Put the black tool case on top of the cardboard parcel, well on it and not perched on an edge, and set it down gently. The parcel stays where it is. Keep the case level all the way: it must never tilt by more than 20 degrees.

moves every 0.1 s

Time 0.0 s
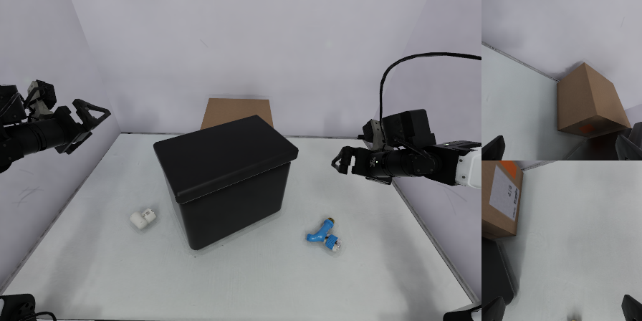C541 R577607367480569569596526501094 L410580376533531589575434495095

R493497502498497508500 L506502495500498492500
R486495504496495516500 L511503489500496484495
R477491507494493523492 L517504482500494478492
R472486510494492527492 L521494479503492475493
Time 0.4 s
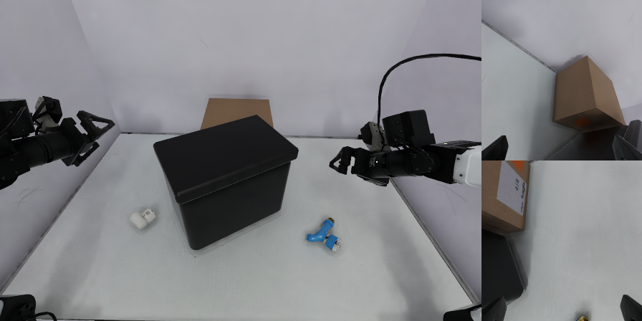C541 R575609366473570566594534503092 L412586372535533588568427501089

R465478514495491530490 L521486477506491474493
R462474514495491531495 L519486476507490474495
R459471516496491532493 L517489474506490475493
R458469517496491532500 L516491474505490475495
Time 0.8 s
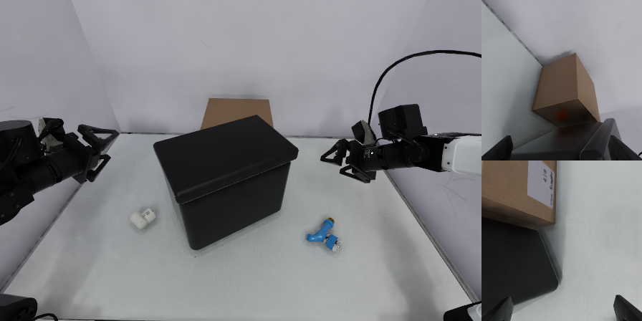C541 R565608369451566557582557504081 L421588363536526590551414504082

R457466518497491532493 L516491475505490476493
R456464519498490533500 L515492476504489477495
R455463519498490533495 L516494480504489478494
R455463518498490533500 L516495484504489479500
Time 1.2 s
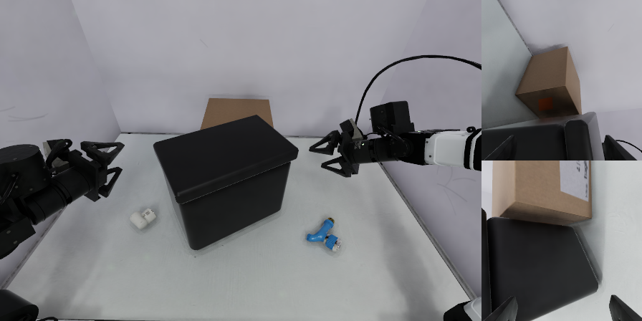C541 R554604374430553548561579502073 L430591353536518592531405506073

R455462517498490533500 L516496490503488480500
R455461514499489532500 L515495495503488481500
R464464509502491525500 L507491500504489485500
R468464508502491523500 L506491505504489486500
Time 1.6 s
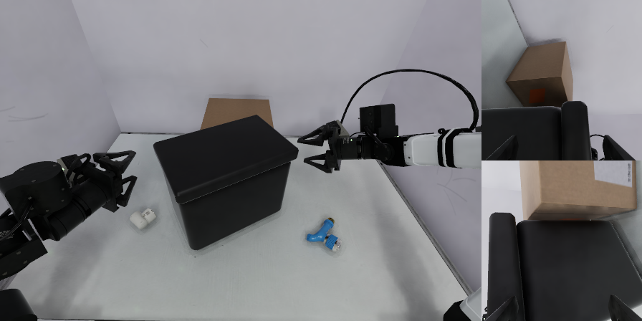C541 R544601377417536542540592499073 L438593350533515593519402509072

R473465507503492521500 L506491506504491487500
R474469507502492521500 L511491506504493488500
R478474505502493516500 L509491504504495490500
R481475503503493515500 L506488504505495491500
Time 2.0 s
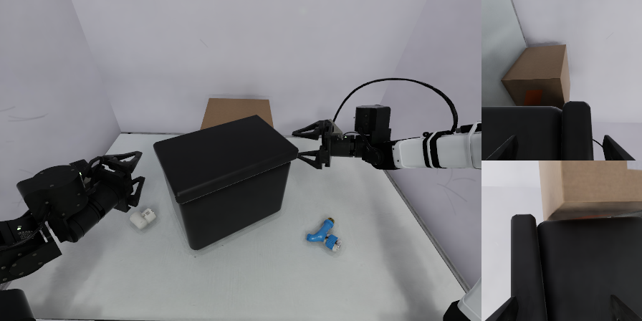C541 R538598379411524538525597497073 L441594351529513595512401510072

R484476501504493513500 L505487505505495491500
R484477501504493513500 L507489505504496492500
R485482501503494512500 L507490505503497493500
R485483500502494512500 L508489504504497493500
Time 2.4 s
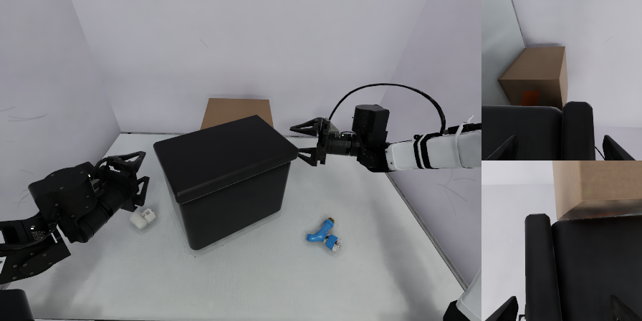C541 R535595380408515536515599497073 L443595352527511596508401510072

R486484499502494511500 L508487505504497492500
R488485498502494509500 L507485504504498493500
R491487497503495506500 L504484503504498494500
R493488497503496504500 L502481503505498494500
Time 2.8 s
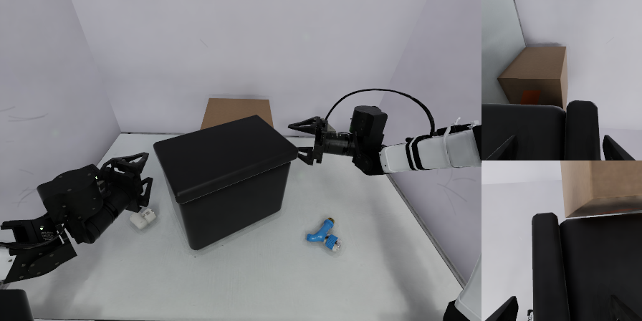C541 R534594381406509534509600496073 L445597352526511596506401510072

R494489497504497503500 L503482502505499495500
R494491497504497502500 L503483502504499495500
R494492497504497502500 L503484502504499496500
R495494498503497502500 L503486502503499496500
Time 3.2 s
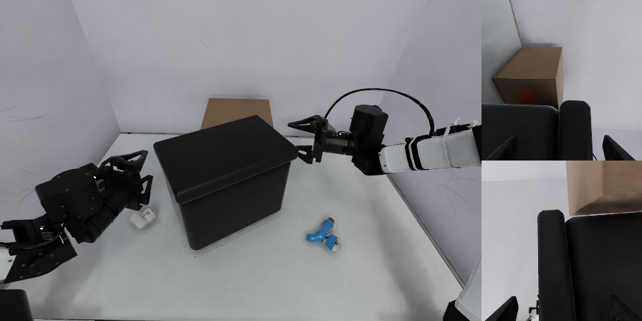C541 R533592380406507533507600498073 L445595352525509596504400508072

R497496499 L502489502502500497500
R499497501 L501494501
R500497501
R500497501
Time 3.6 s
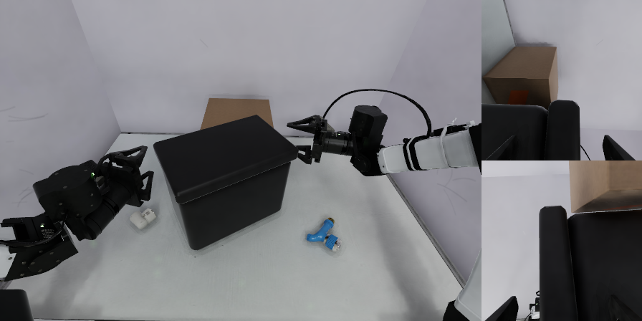C541 R532592380405506531506600499073 L445592353525506597501400506072

R500497502
R500497502
R500498501
hold
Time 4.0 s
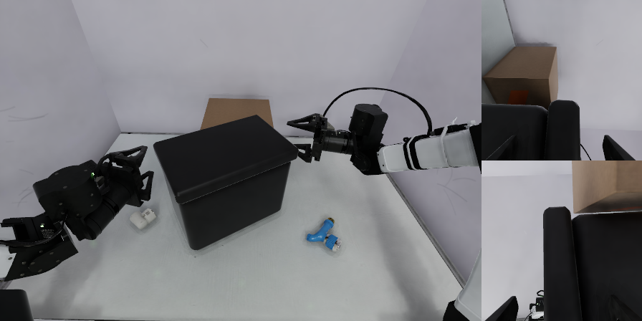C541 R532591380405505531506600500073 L445592353525506597501400506072

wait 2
R497502499 L503502499
R493501498 L507504498
R490501496 L511505498
R489501496 L514507497
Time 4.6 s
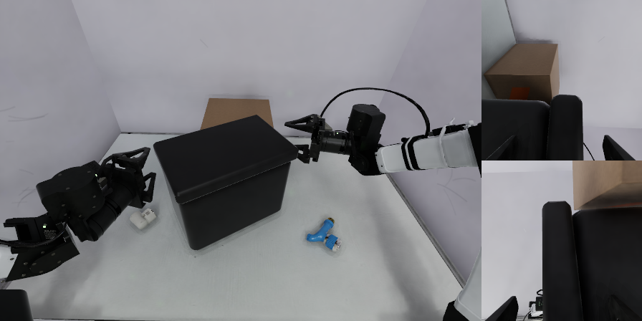C541 R530591379405505530506600501073 L447593352526507596502400507072

R490501497 L514504498
R491501499 L513500498
R492501500499503499500 L512497498502497498500
R492501500499503499500 L511497498502497498500
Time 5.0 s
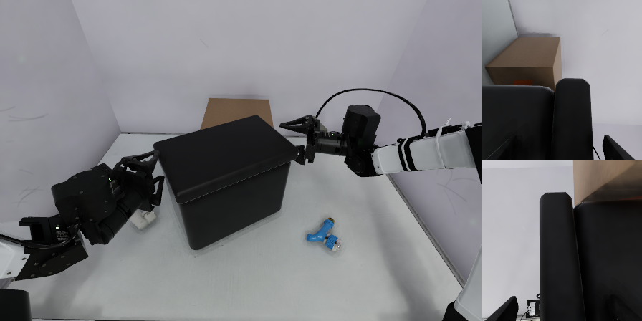C541 R527591378404505529506600500073 L453594351527508596503400507072

R492501499500503499500 L508498499502497499500
R490501497 L507498499501497499500
R490501496 L508498499
R490501495 L510498499
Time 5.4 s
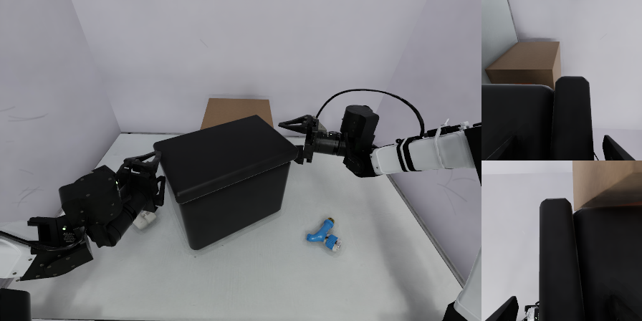C541 R526591379405506532506600500072 L453594351523507597503400507072

R490500494500500500477 L510495499501502498478
R490498493500500500477 L511493499502503497478
R490497493500499500477 L512488499502503496477
R491496492501498500491 L512489498502504496488
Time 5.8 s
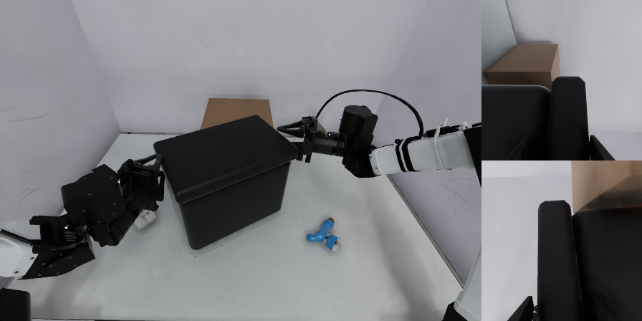C541 R525591379406506534506600500045 L453593351521507598503400506046

R489495491502498501494 L516490497502504496493
R487493490503498501500 L518492496502504497500
R488493490503498501500 L514497496501503498500
R487497490501498500500 L516499496500504499500
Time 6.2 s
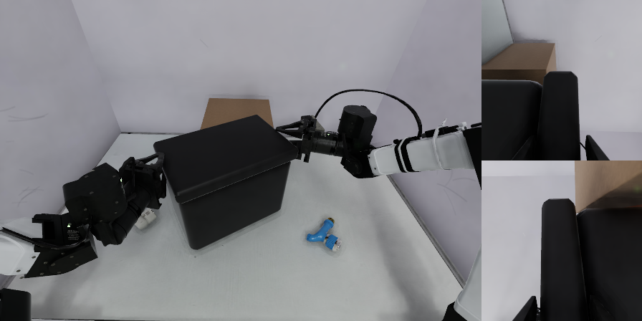C541 R524590379406505534506600502042 L455591351520505598502400505042

R487500490499498500500 L518501496500505499500
R488501489498498499500 L519501496500505499500
R488504489496497499500 L519503495499506500500
R489507489495497498500 L518506495498507501500
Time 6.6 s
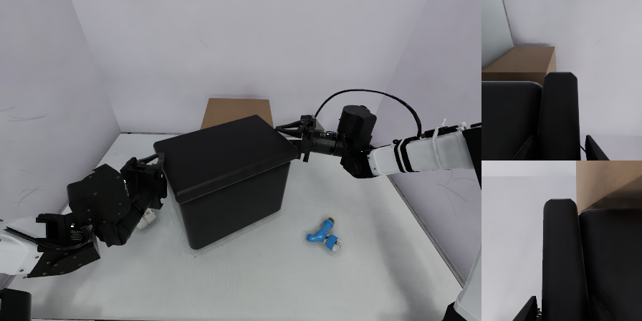C541 R524590379406505534506600502042 L455591351517505598502400505042

R489505489496497499500 L518503496499508500500
R489502489497497499500 L517501496499509499500
R489502489497497499487 L517501496499509499487
R489502490497497499487 L518501496499509499487
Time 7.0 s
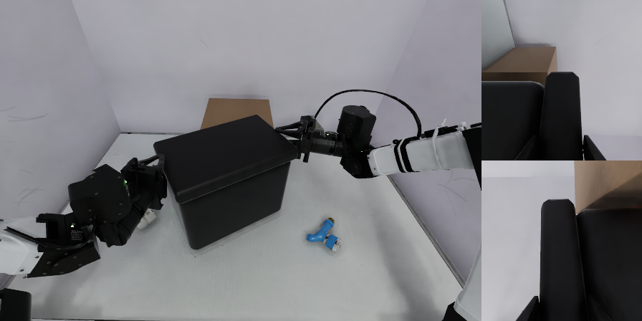C541 R524590379406505534506600501038 L455592351517506598503400506039

R489501489498497499491 L517500496500509499491
R489500489498497500492 L517499496500508498492
R489501489498497500492 L517499496500509498492
R489501489498497500490 L517499496500508498492
R490501489498497499490 L517499496500508498490
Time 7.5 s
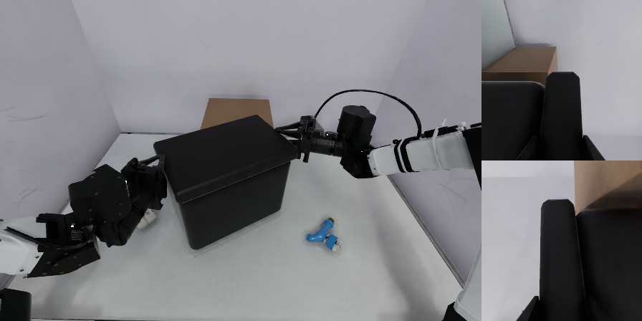C541 R524590379406505534506600501038 L455592351517506598503400506037

R489501489498497499490 L517499496500508498490
R489500489498497499490 L516499496500508498490
R490500490498497500490 L516499496500508498490
R490501490498497500490 L516499496500508498490
R490501490498497499490 L516499496500508498490
R490501490498497499490 L516499496500508498490
R490500490498497499490 L516499496500508498490
R490501490498497500490 L516499496500508498490
R490501490498497499490 L516499496500508498490
R490501490498497499490 L516499496500508498490
R490501490498497499490 L516499496500508498490
R490501490498497500490 L516499496500508498490
R493497494499499500490 L510496499500504498490
R496492498499500500490 L504494501501500497490
R496489497500500500490 L504490500501500497490
R495485497 L504487500501500496490
R495480496501500501490 L504483499502501496490
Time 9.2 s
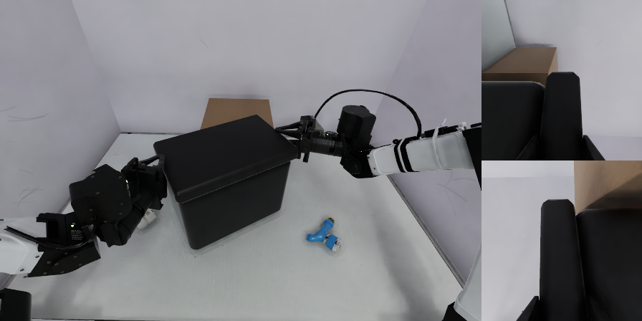C541 R524590379406505535506600501038 L455592351516507598503400506037

R496476495 L505479498502501495490
R496472494503499501490 L505475497503502495490
R496467493503499502490 L505470496504502494490
R496462491504499502490 L505466495504503493490
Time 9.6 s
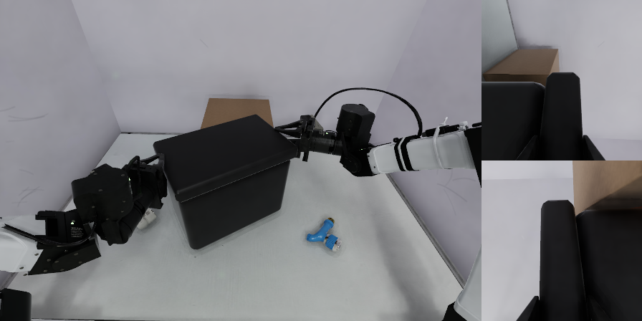C541 R524590380407507535507600500038 L454592351515508599503400508037

R496457490505498503490 L505461494505503493490
R497451488506498503490 L506456493506503492490
R497446488507498504490 L506451492508504492490
R498442487508497504490 L507446492509504492490
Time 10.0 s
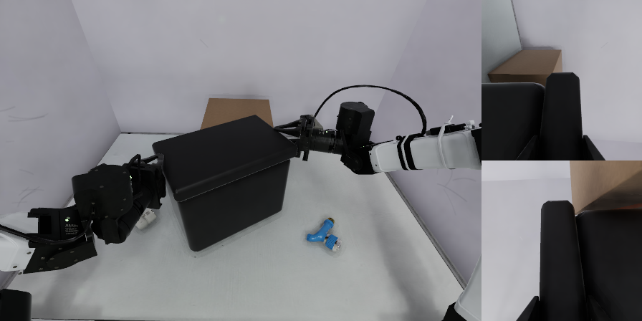C541 R523590379407509536509600497038 L454591350514512598504401511037

R498438486508497505490 L507442491509504491490
R498432485509497505490 L507436490510504491490
R498425483511497506490 L506430490511504491490
R498426484512497507490 L506432491512504491490
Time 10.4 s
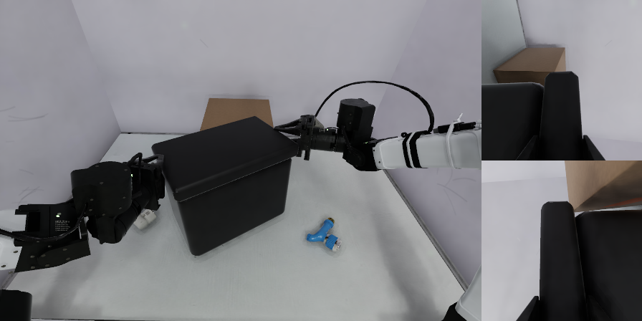C541 R523589378407513535511599494038 L455590348515515598505401515037

R497427486513497508490 L505433494514503490490
R497428487515497508490 L504434496515502489490
R497428488515497509490 L503435498515502488490
R497428488515497509490 L503435498515502488490
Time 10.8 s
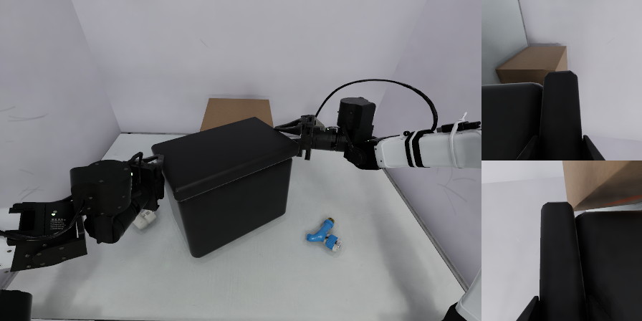C541 R524589378407514535512599492038 L455590348516517597507402517037

R497428488515497509490 L503435498516502488490
R497429488515497509490 L503436498516502488490
R498424485516497509490 L504432496515502488490
R499426482514498508490 L504432494514501487490
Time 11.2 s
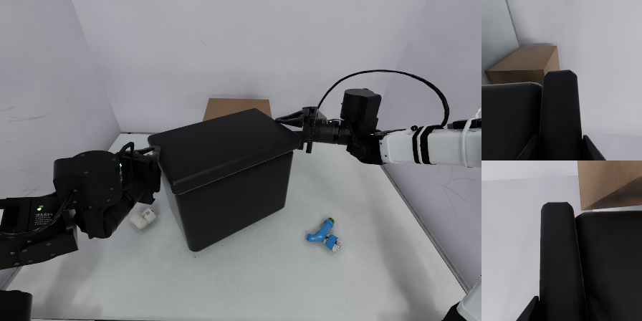C541 R523580377407511535510599496038 L455581347517513598510401511037

R499428478512499507490 L503434494511503486490
R499433476509501506490 L502438496509505484490
R500434477508503506490 L501438500507507483490
R501432477507504506490 L501435503506509483490
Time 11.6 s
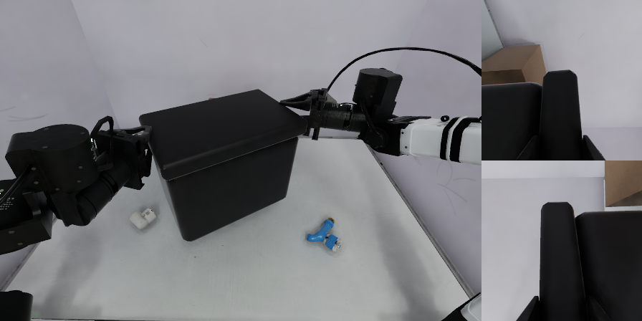C541 R524566372408508539509600500038 L454567345520509597511401507037

R502428481507505506490 L502430509507510482490
R502425484508506506490 L502427512507510482490
R502424488509505506490 L504425515508509481490
R502425491509504506490 L505424516508509481490
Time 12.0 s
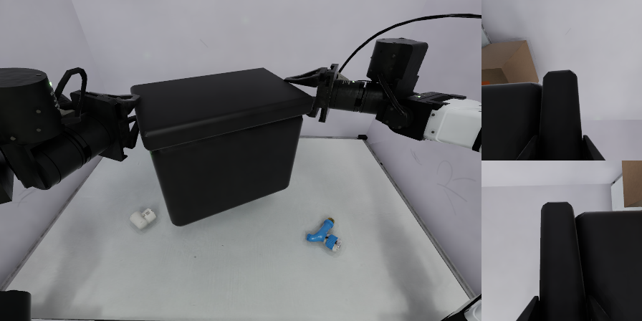C541 R524551370411508545508600499038 L452552347527510596512401507037

R504428496509503506490 L508427517508507481490
R505431499509502505490 L510431518508506481490
R505440501509500505490 L512440517508504480490
R503449504509499505490 L511448516507502480490
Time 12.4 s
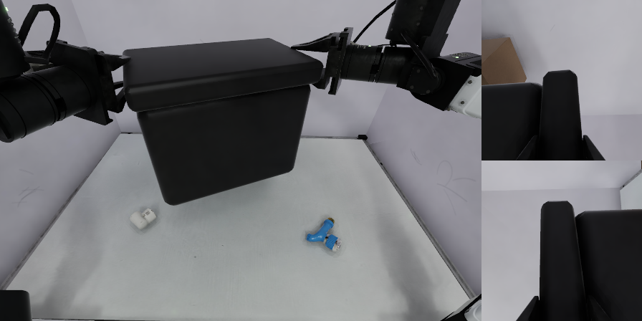C541 R525535368412507548508600499038 L452537349532508594512401505037

R501463508509498505490 L510460516506500481490
R499474512508498505490 L510470517505499482490
R498486513507498504490 L510482518504499483490
R497492514506498504490 L510489518504499484490
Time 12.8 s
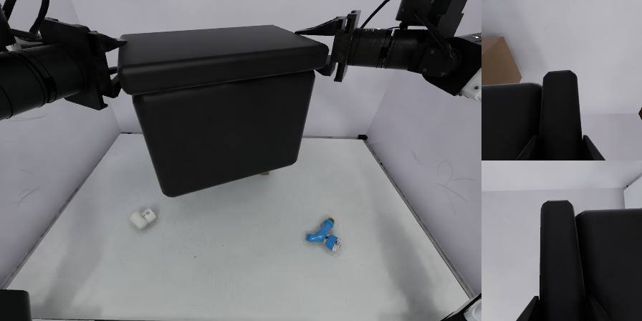C541 R525531368413508548508600499038 L453532349532509594511401505037

R498495513506498503490 L511493518503499484490
R497496513506498503490 L512494518504499485490
R497497514506498503490 L512495518504499486490
R497498514506498503490 L512497518504499487490
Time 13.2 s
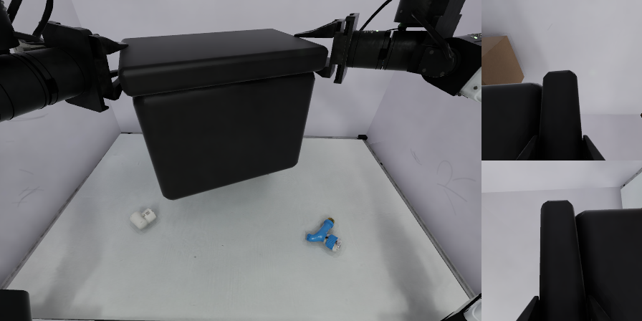C541 R525532368413509548508600497038 L453533349532510594511401507037

R497500514505498503490 L513498518503499488490
R497499514505498503490 L513498518504499488490
R497499514506498503490 L512497518504499488490
R497498514506498503490 L512497519504499488490
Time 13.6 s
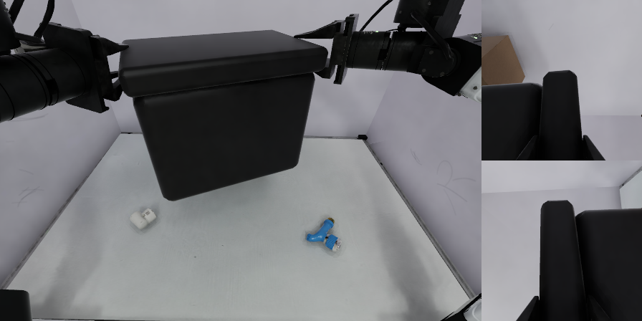C541 R525532368413510548509600496038 L453534349532511594510401508037

R497498514506498503490 L513496518504499488490
R497498514506498503490 L513496518504499488490
R497497514507497503490 L512495517505499488490
R496493511508497504490 L511492514506500488490
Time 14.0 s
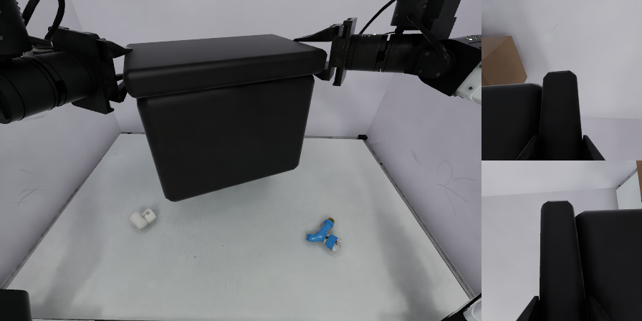C541 R526534369413511548509599494038 L453536351531513594510401510037

R495491508508497504490 L510490512507500488490
R495489507509497504490 L510488511507500488490
R495489507509497504490 L510488511507500488490
R496488506509497504490 L510486510507501489490
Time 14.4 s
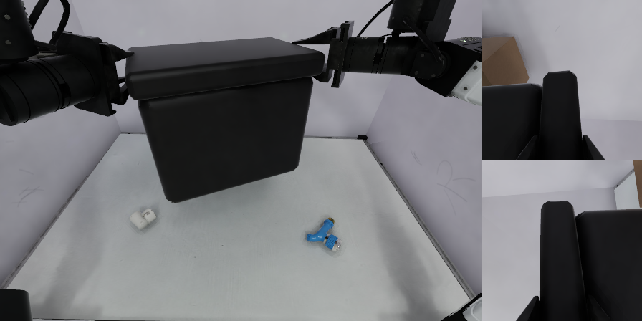C541 R526535370413512548510599493038 L453537351530514594510401511037

R496485504510497504490 L510483509508501489490
R496483503510497504490 L510482508508501489490
R496483503510497504490 L511482508508501489490
R500500500500500500490 L500500500500500500490
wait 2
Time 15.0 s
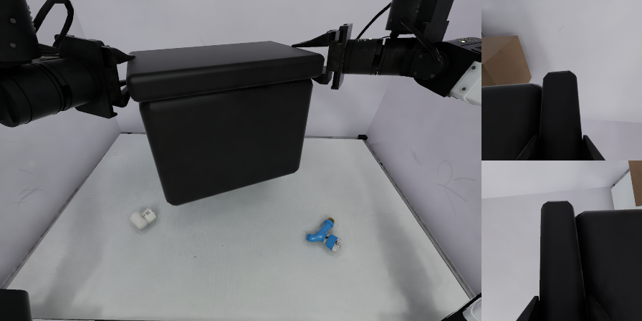C541 R526537370413514548511599490038 L453539351530516594509401514037

R500496501 L500496501
R500492501504500501490 L500492502504500501490
R500491501505500502490 L500491502505500501490
R500492501505500502490 L500491502505500501490
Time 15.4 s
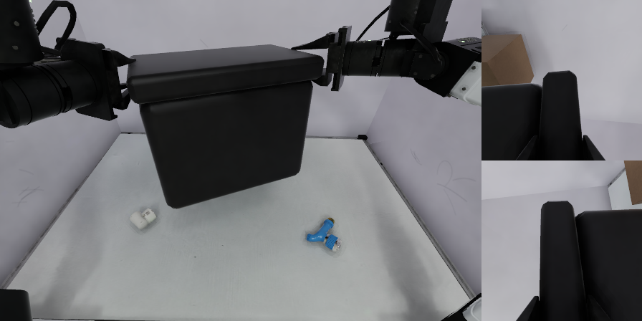C541 R526538370413515548511599488038 L453540351530517594509402515037

R501485503509501502490 L501481507509501499490
R502479505513501503490 L502472512513503496490
R504473509516503503490 L504464521516506494490
R506469512518505503490 L506457528519508491490
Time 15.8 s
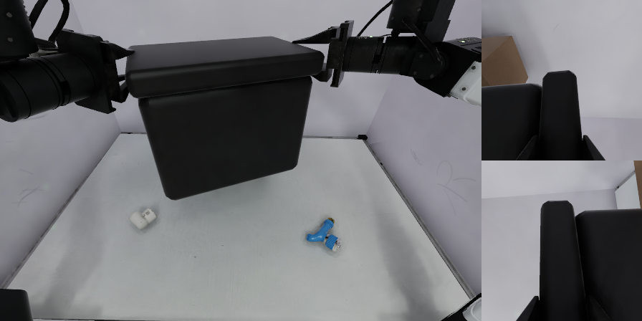C541 R526535371414511550509599494038 L453536354533512594511401509037

R508468518519507503490 L510454535520509489490
R508467522521507503490 L512450539522510487490
R506470518519505503490 L510452531520508486490
R505468519520504504490 L509447531521508485490
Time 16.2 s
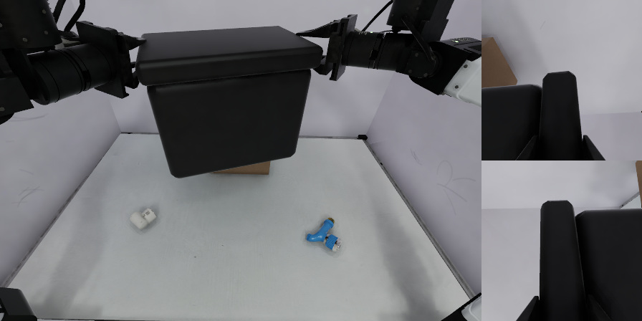C541 R529533378418507557509600500038 L454535367538506592512401501037

R504464518522504504490 L509441529522510484490
R504460516523503505490 L508436526523511483490
R504459518523504505490 L509435528522512484490
R505458518522504504490 L509436528521512484490
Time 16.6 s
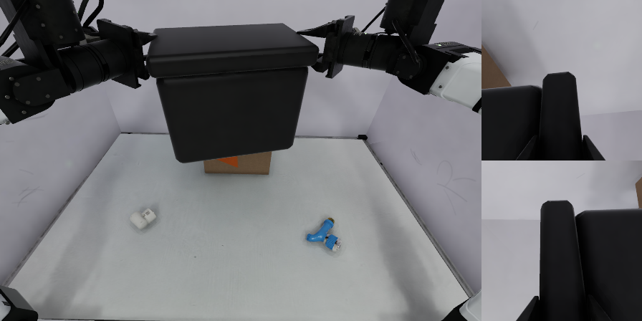C541 R530534386422505562508600503038 L456536379542503591513401497037

R504458515520503504490 L508435524519512484490
R504457517520503504490 L508436524519512484490
R504458517520503504490 L508437524518513484490
R503458516520502504490 L507438522518512485490
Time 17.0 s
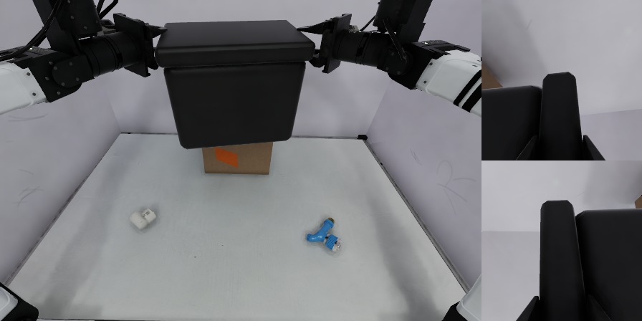C541 R533534396426503568508600503038 L457536395548502588513401495037

R503459517520502503490 L507439523517512485490
R504459519520502503490 L507440523517512485490
R503458516520502503490 L506439520517511485490
R504458518519502503490 L506440520516511485490
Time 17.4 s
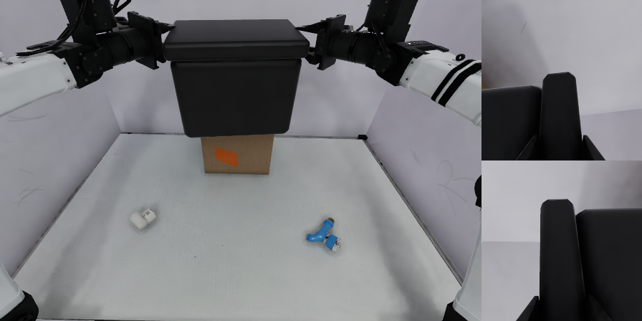C541 R534535406429502571507600504038 L459537409553501585513401493037

R504459519519503503490 L506441519515510486490
R504457515519502503490 L505439513515509486490
R504459517518503503490 L505441513514508486490
R504461519517503503490 L504444514513506486490
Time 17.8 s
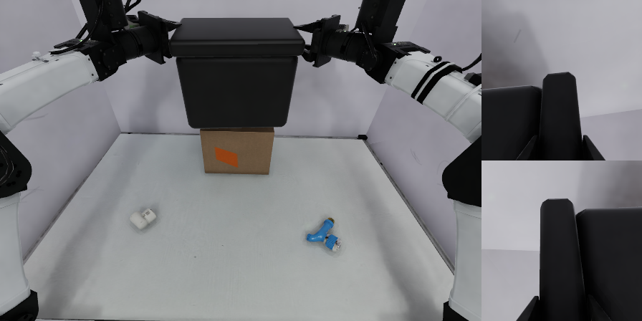C541 R535536414432500573507600506038 L460538421556499583513401490037

R503459511517502503490 L504443504512506485490
R504463511517504504490 L503446502512503485490
R504466510515506504490 L502449500510501484490
R504466508516506504490 L502450497511501484490
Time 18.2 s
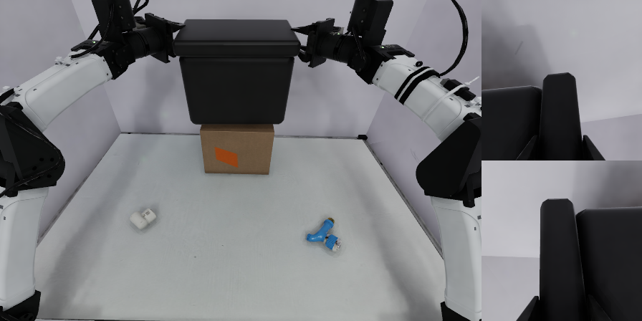C541 R535539423434500575507600507038 L460540431556498583513401489037

R505467506517505504490 L502452494512502484490
R505471500516504503490 L503456487511502484490
R506471498517504503490 L503455485512503485490
R506474498518504503490 L503458484513503485490
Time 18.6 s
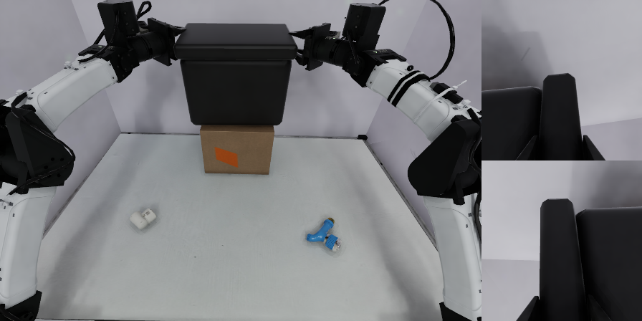C541 R534542426434500575507600506038 L460543434555498583512401489037

R506478497517504503490 L503462484512503485490
R506483495515504502490 L504471483509504485490
R506491495511504501490 L505479483505504487490
R507500496506504500490 L505490486500504488490
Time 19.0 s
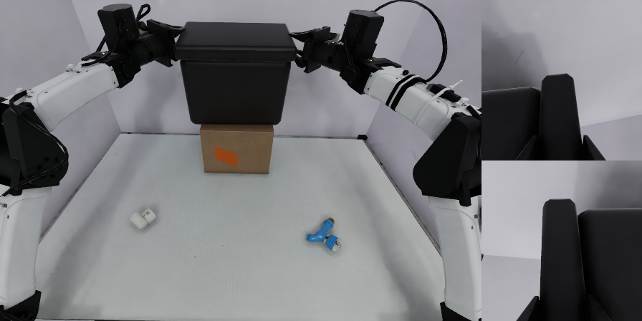C541 R534542426434494575504599512038 L459542434555492583510402484038

R507509499502504499490 L505500489496504489490
R507516501497504499490 L505509492491503490490
R507521502494504498490 L504515494488503491490
R507525503491504498490 L505521495485503491490
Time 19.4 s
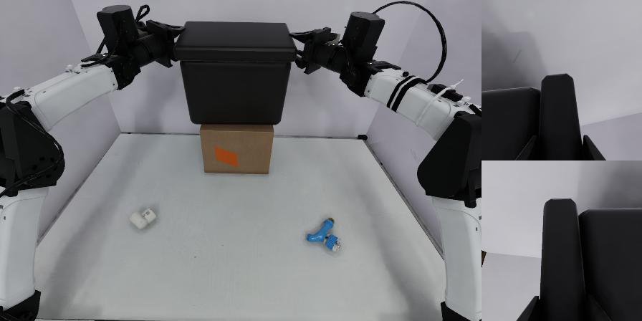C541 R534542425434492574503599514037 L459542433555490583510402482038

R506527504490504497490 L504522496485503491490
R507529504486504497490 L504526497480503492490
R507531504483504497490 L504529498476502493490
R507531505481504496490 L504530498475502493490
R508526505480504496490 L504526498474502493490
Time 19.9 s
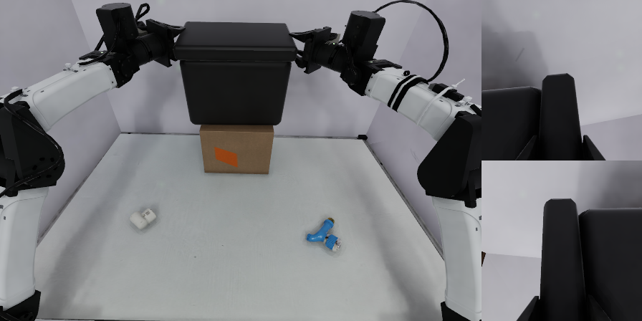C541 R534542425434493574503599513037 L459542433555493583510402485038

R508521505480504496490 L503521499475502493490
R508521507484504496490 L503519500478502493490
R508521506488504496490 L503516499483501493490
R508518505492504496490 L503513497487501493490
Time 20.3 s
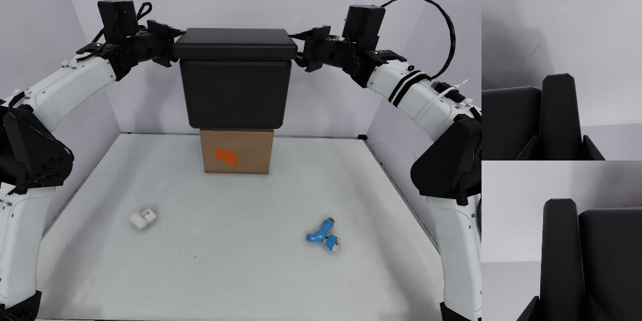C541 R534543425434502575504600501037 L459545433556503583510401497038

R508517504493504497490 L503511496488501493490
R508516504494504497490 L503510496488501493490
R508516504494504497490 L503510496489501493490
R508516504494504497490 L503510496489501493490
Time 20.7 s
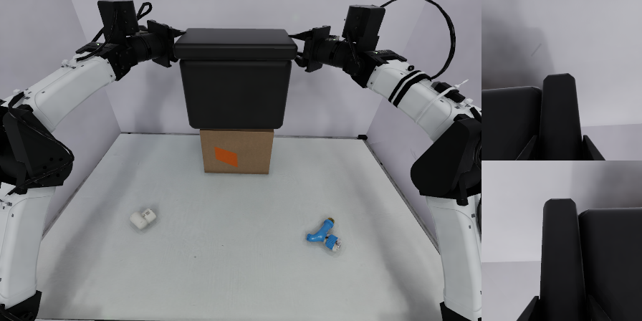C541 R534543425434502575504600501037 L459545433556504583510401497037

R508516504494504497490 L503510497489501493490
R508516504494504497490 L503510497490501493490
R507515504494504497490 L503509497490501493490
R507516504494503497490 L503509497490501493490
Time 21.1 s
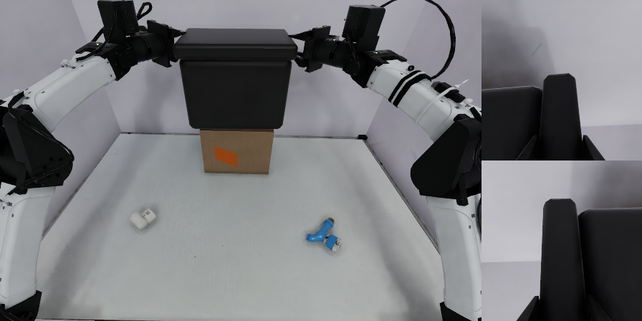C541 R534543425434502575504600501037 L459545433556504583510401498037

R506515503494503497490 L503509497491501494490
R506515503494503497490 L503509497491500494490
R506515503494502497490 L502509498491500494490
R505514503495502498490 L502509498492500495490
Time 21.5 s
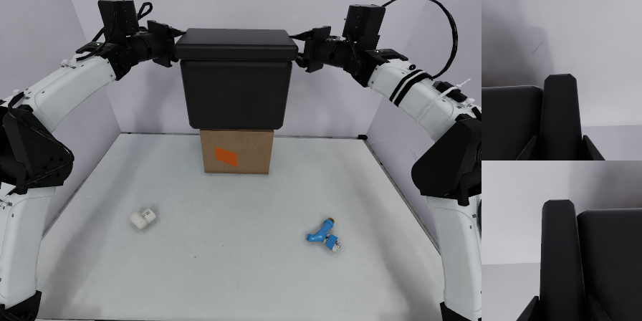C541 R535543425435504576505600499038 L460545433556504583508400500037

R503513503496501498490 L501509498492500496490
R503513504496501499490 L501509499493500497490
R502512504497500499490 L500508499495500498490
R501512504497500499490 L500508499496500499490
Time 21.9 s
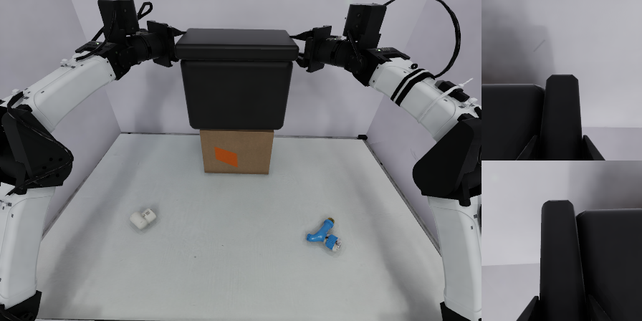C541 R535543424435505576506600498038 L460545432556505583504400503037

R499512503 L500508500496500500490
R499511503 L500508500497500500490
R499511504 L500508501497500501490
R499511504 L500508501
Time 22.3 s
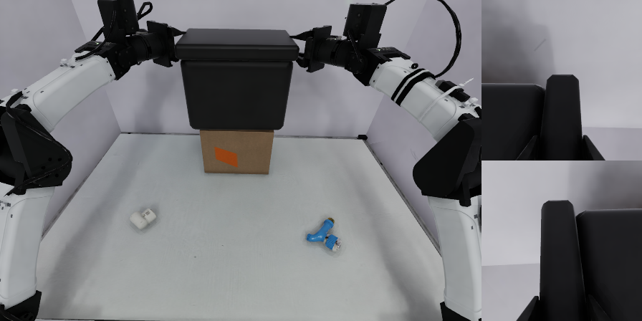C541 R535543424435505576506600498038 L460545432556505583504400503037

R499511503 L500507501
R499510503 L500507501
R499510503 L500507501
R499510503 L500507501
R499510503 L500507501
R499510503 L500507501
R499510503 L500505501
R500509503 L500505501
R500509503 L500505501
R499509503 L500505501
R499509503 L500505501
R500509503 L500505501
R500509503 L500505501
R499508503 L500505501
R499508503 L500504501
R499508503 L500505501
R499508503 L500504501
R500516503496500499490 L497516503497499501490
R502524503495501499490 L493528505495498502490
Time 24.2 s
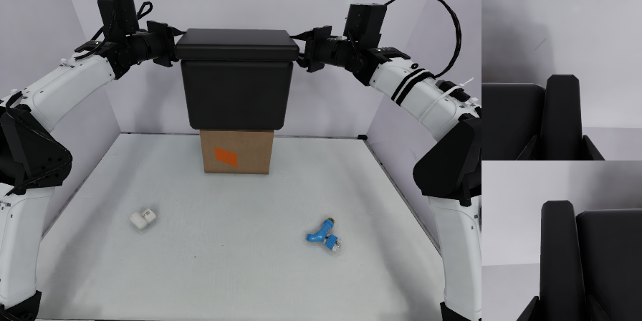C541 R535544424435505576506600498038 L460545432556505583503400504037

R502530503494501498490 L493536506493498502490
R501536504493501498490 L494544508492498503490
R501532505492501497514 L494541511492498503514
R502530505491501497513 L495539513493498503513
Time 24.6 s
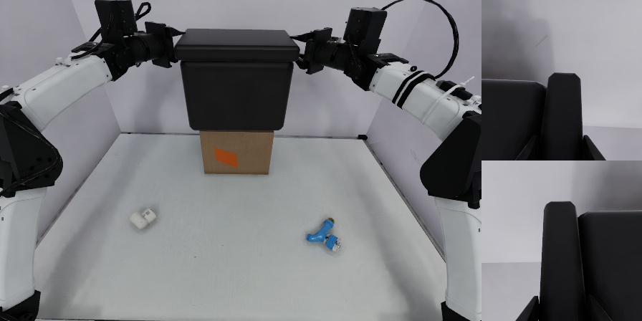C541 R536544424436503577504600500043 L460545430556505582500400506043

R505528506490501496527 L492537514494498505527
R503523503492500496517 L491537515496499508518
R508515503495499497519 L485536515497499509521
R513508503497500498508 L481536516498499510510
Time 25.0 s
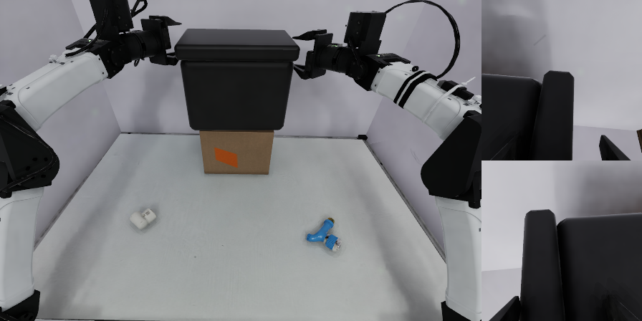C541 R538549424437509577506600493071 L458544429557506582496401510069

R519505502499500498505 L476533516499499510507
R521495501 L470525517502497509500
R519472498509498501500 L466502517509495508500
R516450495515497502500 L464490516513494507500
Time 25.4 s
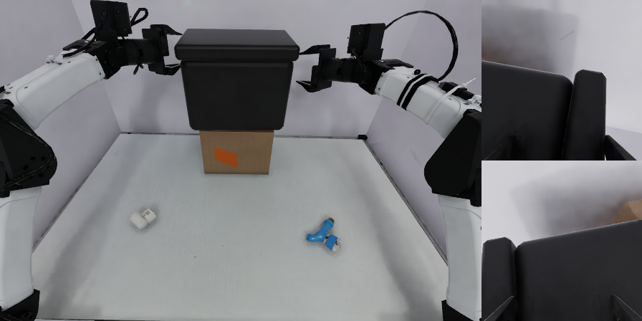C541 R545560426439521576508597479073 L458551427561515577498402521074

R511439493517497502500 L463481517514493508500
R507432491518497502500 L464470517517492507500
R503427491519497502500 L465460517520491507500
R501430491519497502500 L467458520522491507500
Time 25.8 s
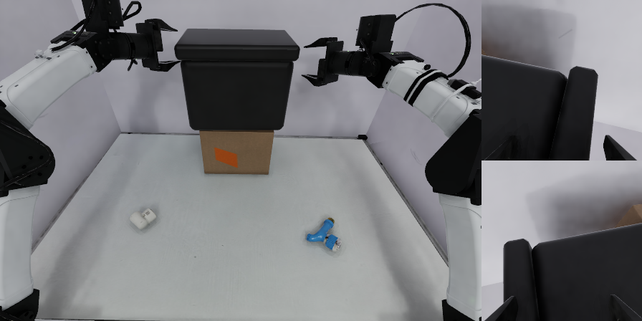C541 R548554426439519577507598481073 L456547425563516576498403522074

R501442493517497502500 L469472523520490507500
R501453494515497501500 L470485527518490508500
R501458494515498501500 L471497531516490508500
R500457494515498501500 L471499532516490508500
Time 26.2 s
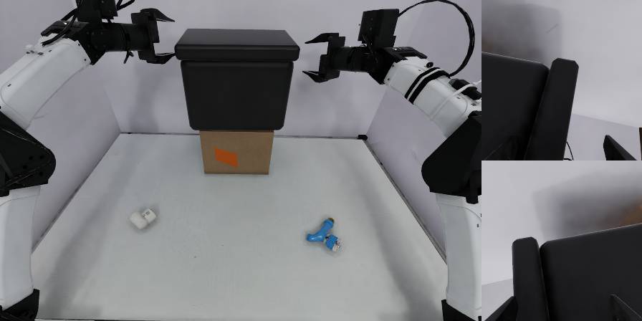C541 R548553426438519576507598481073 L455542423564515576498402521074

R500453493517498501500 L471496532517489508500
R500453493517498501500 L470493531518489508500
R500454493516498501500 L472489528519490507500
R500457494515498501500 L480482521519492507500
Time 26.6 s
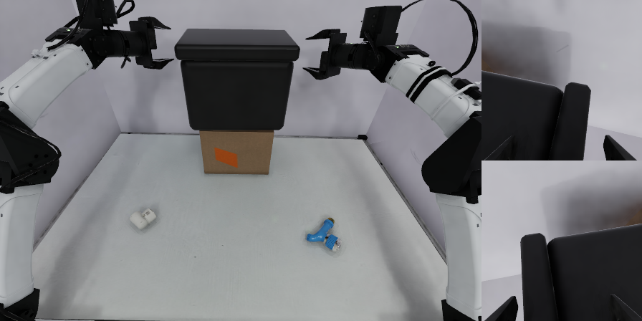C541 R548548426437515576507599486073 L449548429559517579500402522074

R501465495513499501500 L490475512519495505500
R501478497509500501500 L499472505517498504500
R501490498504500501500 L503473501515500502500
R500495498 L504478499511501501500
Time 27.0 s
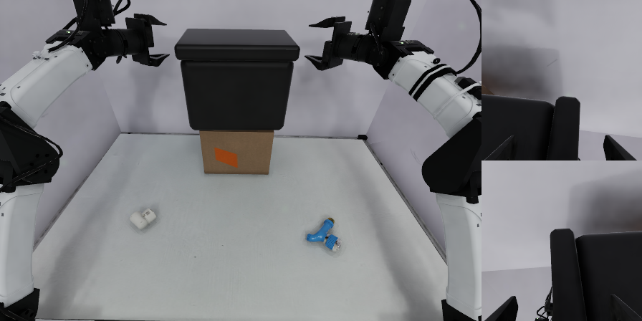C541 R548542425436507577506600496073 L447545432555513582504401513074

R500499498 L504483499508501500500
R501500498 L503489498505501499500
R501500498 L502493498
R501500498 L502496498
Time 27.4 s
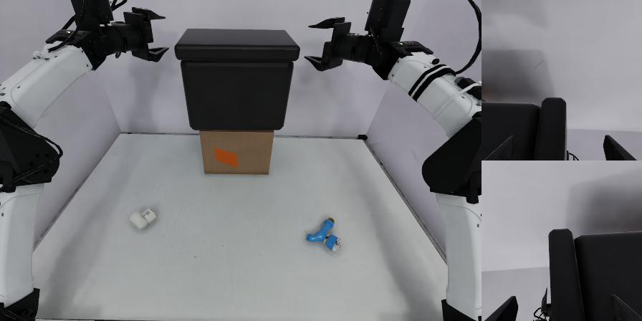C541 R548542426436508577506600495073 L447541432555506583504400505074

R501497497 L502500498
R501497497 L502503498
R501497498 L502503498
L501503498
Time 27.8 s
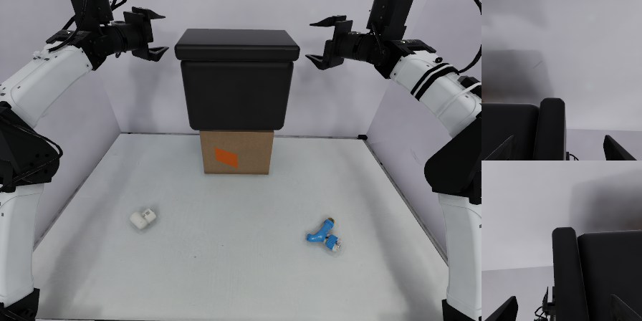C541 R548541425436507577506600496073 L447541432555506583504400504074

R500502501 L501502498
R500503502 L501500498
R499503501 L501498497
R499503501 L501498498
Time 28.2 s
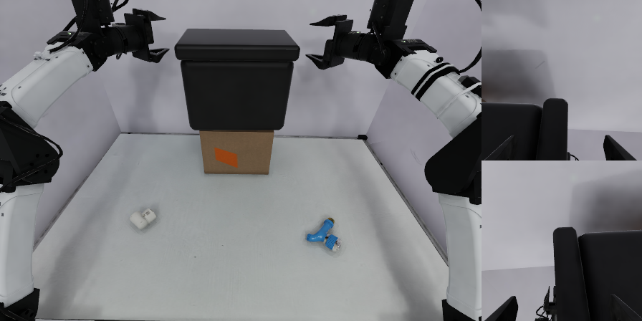C541 R548541425436507577506600496073 L447542433555506583504400505074

R499503501 L501498498
R499503501 L500498498
R499503501 L500498498
R500502501 L499497498
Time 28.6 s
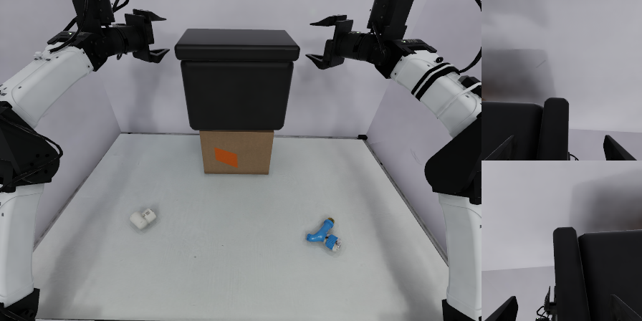C541 R548541425436507577506600496073 L447542432555507583503400506074

R500503501 L499497498
R499502501 L499497498
R499503501 L499496498
R500502501 L500496498
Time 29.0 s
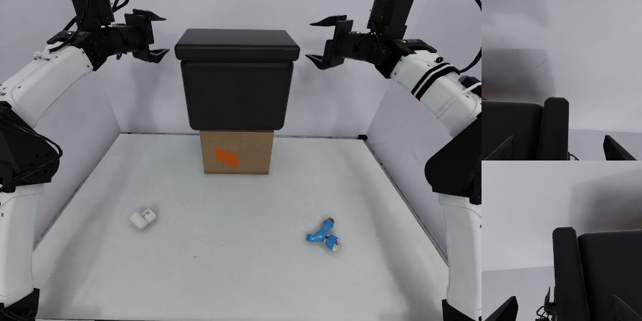C541 R548541425436507577506600496073 L447542432555507583503400506074

R500502501 L500497499
R500502501
hold
hold
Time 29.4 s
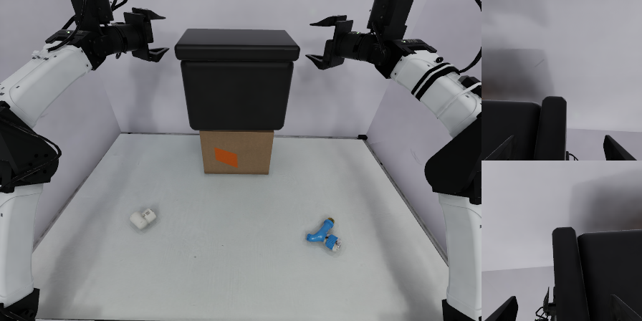C541 R548541425436507577506600495073 L447541432555507583503400506074

hold
hold
hold
hold
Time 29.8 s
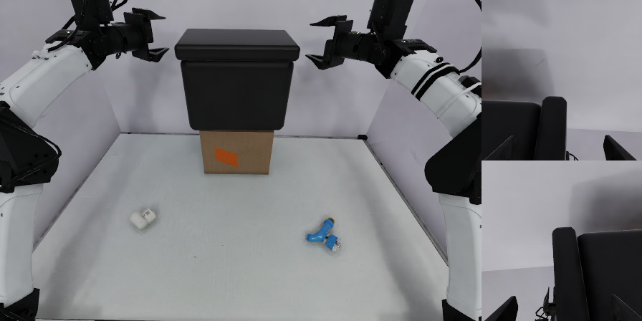C541 R548541425436507577506600495073 L447541432555507583503400506074

hold
hold
hold
hold
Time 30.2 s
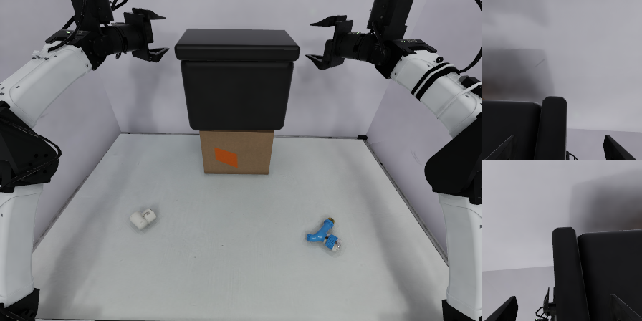C541 R548541425436507577506600495073 L447541432555507583503400506074

hold
hold
hold
hold
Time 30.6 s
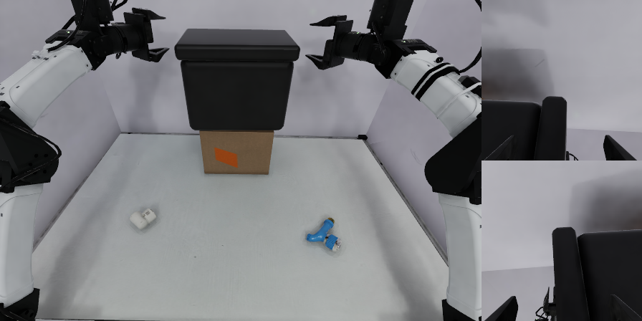C541 R548541425436507577506600495073 L447541432555507583503400506074

done
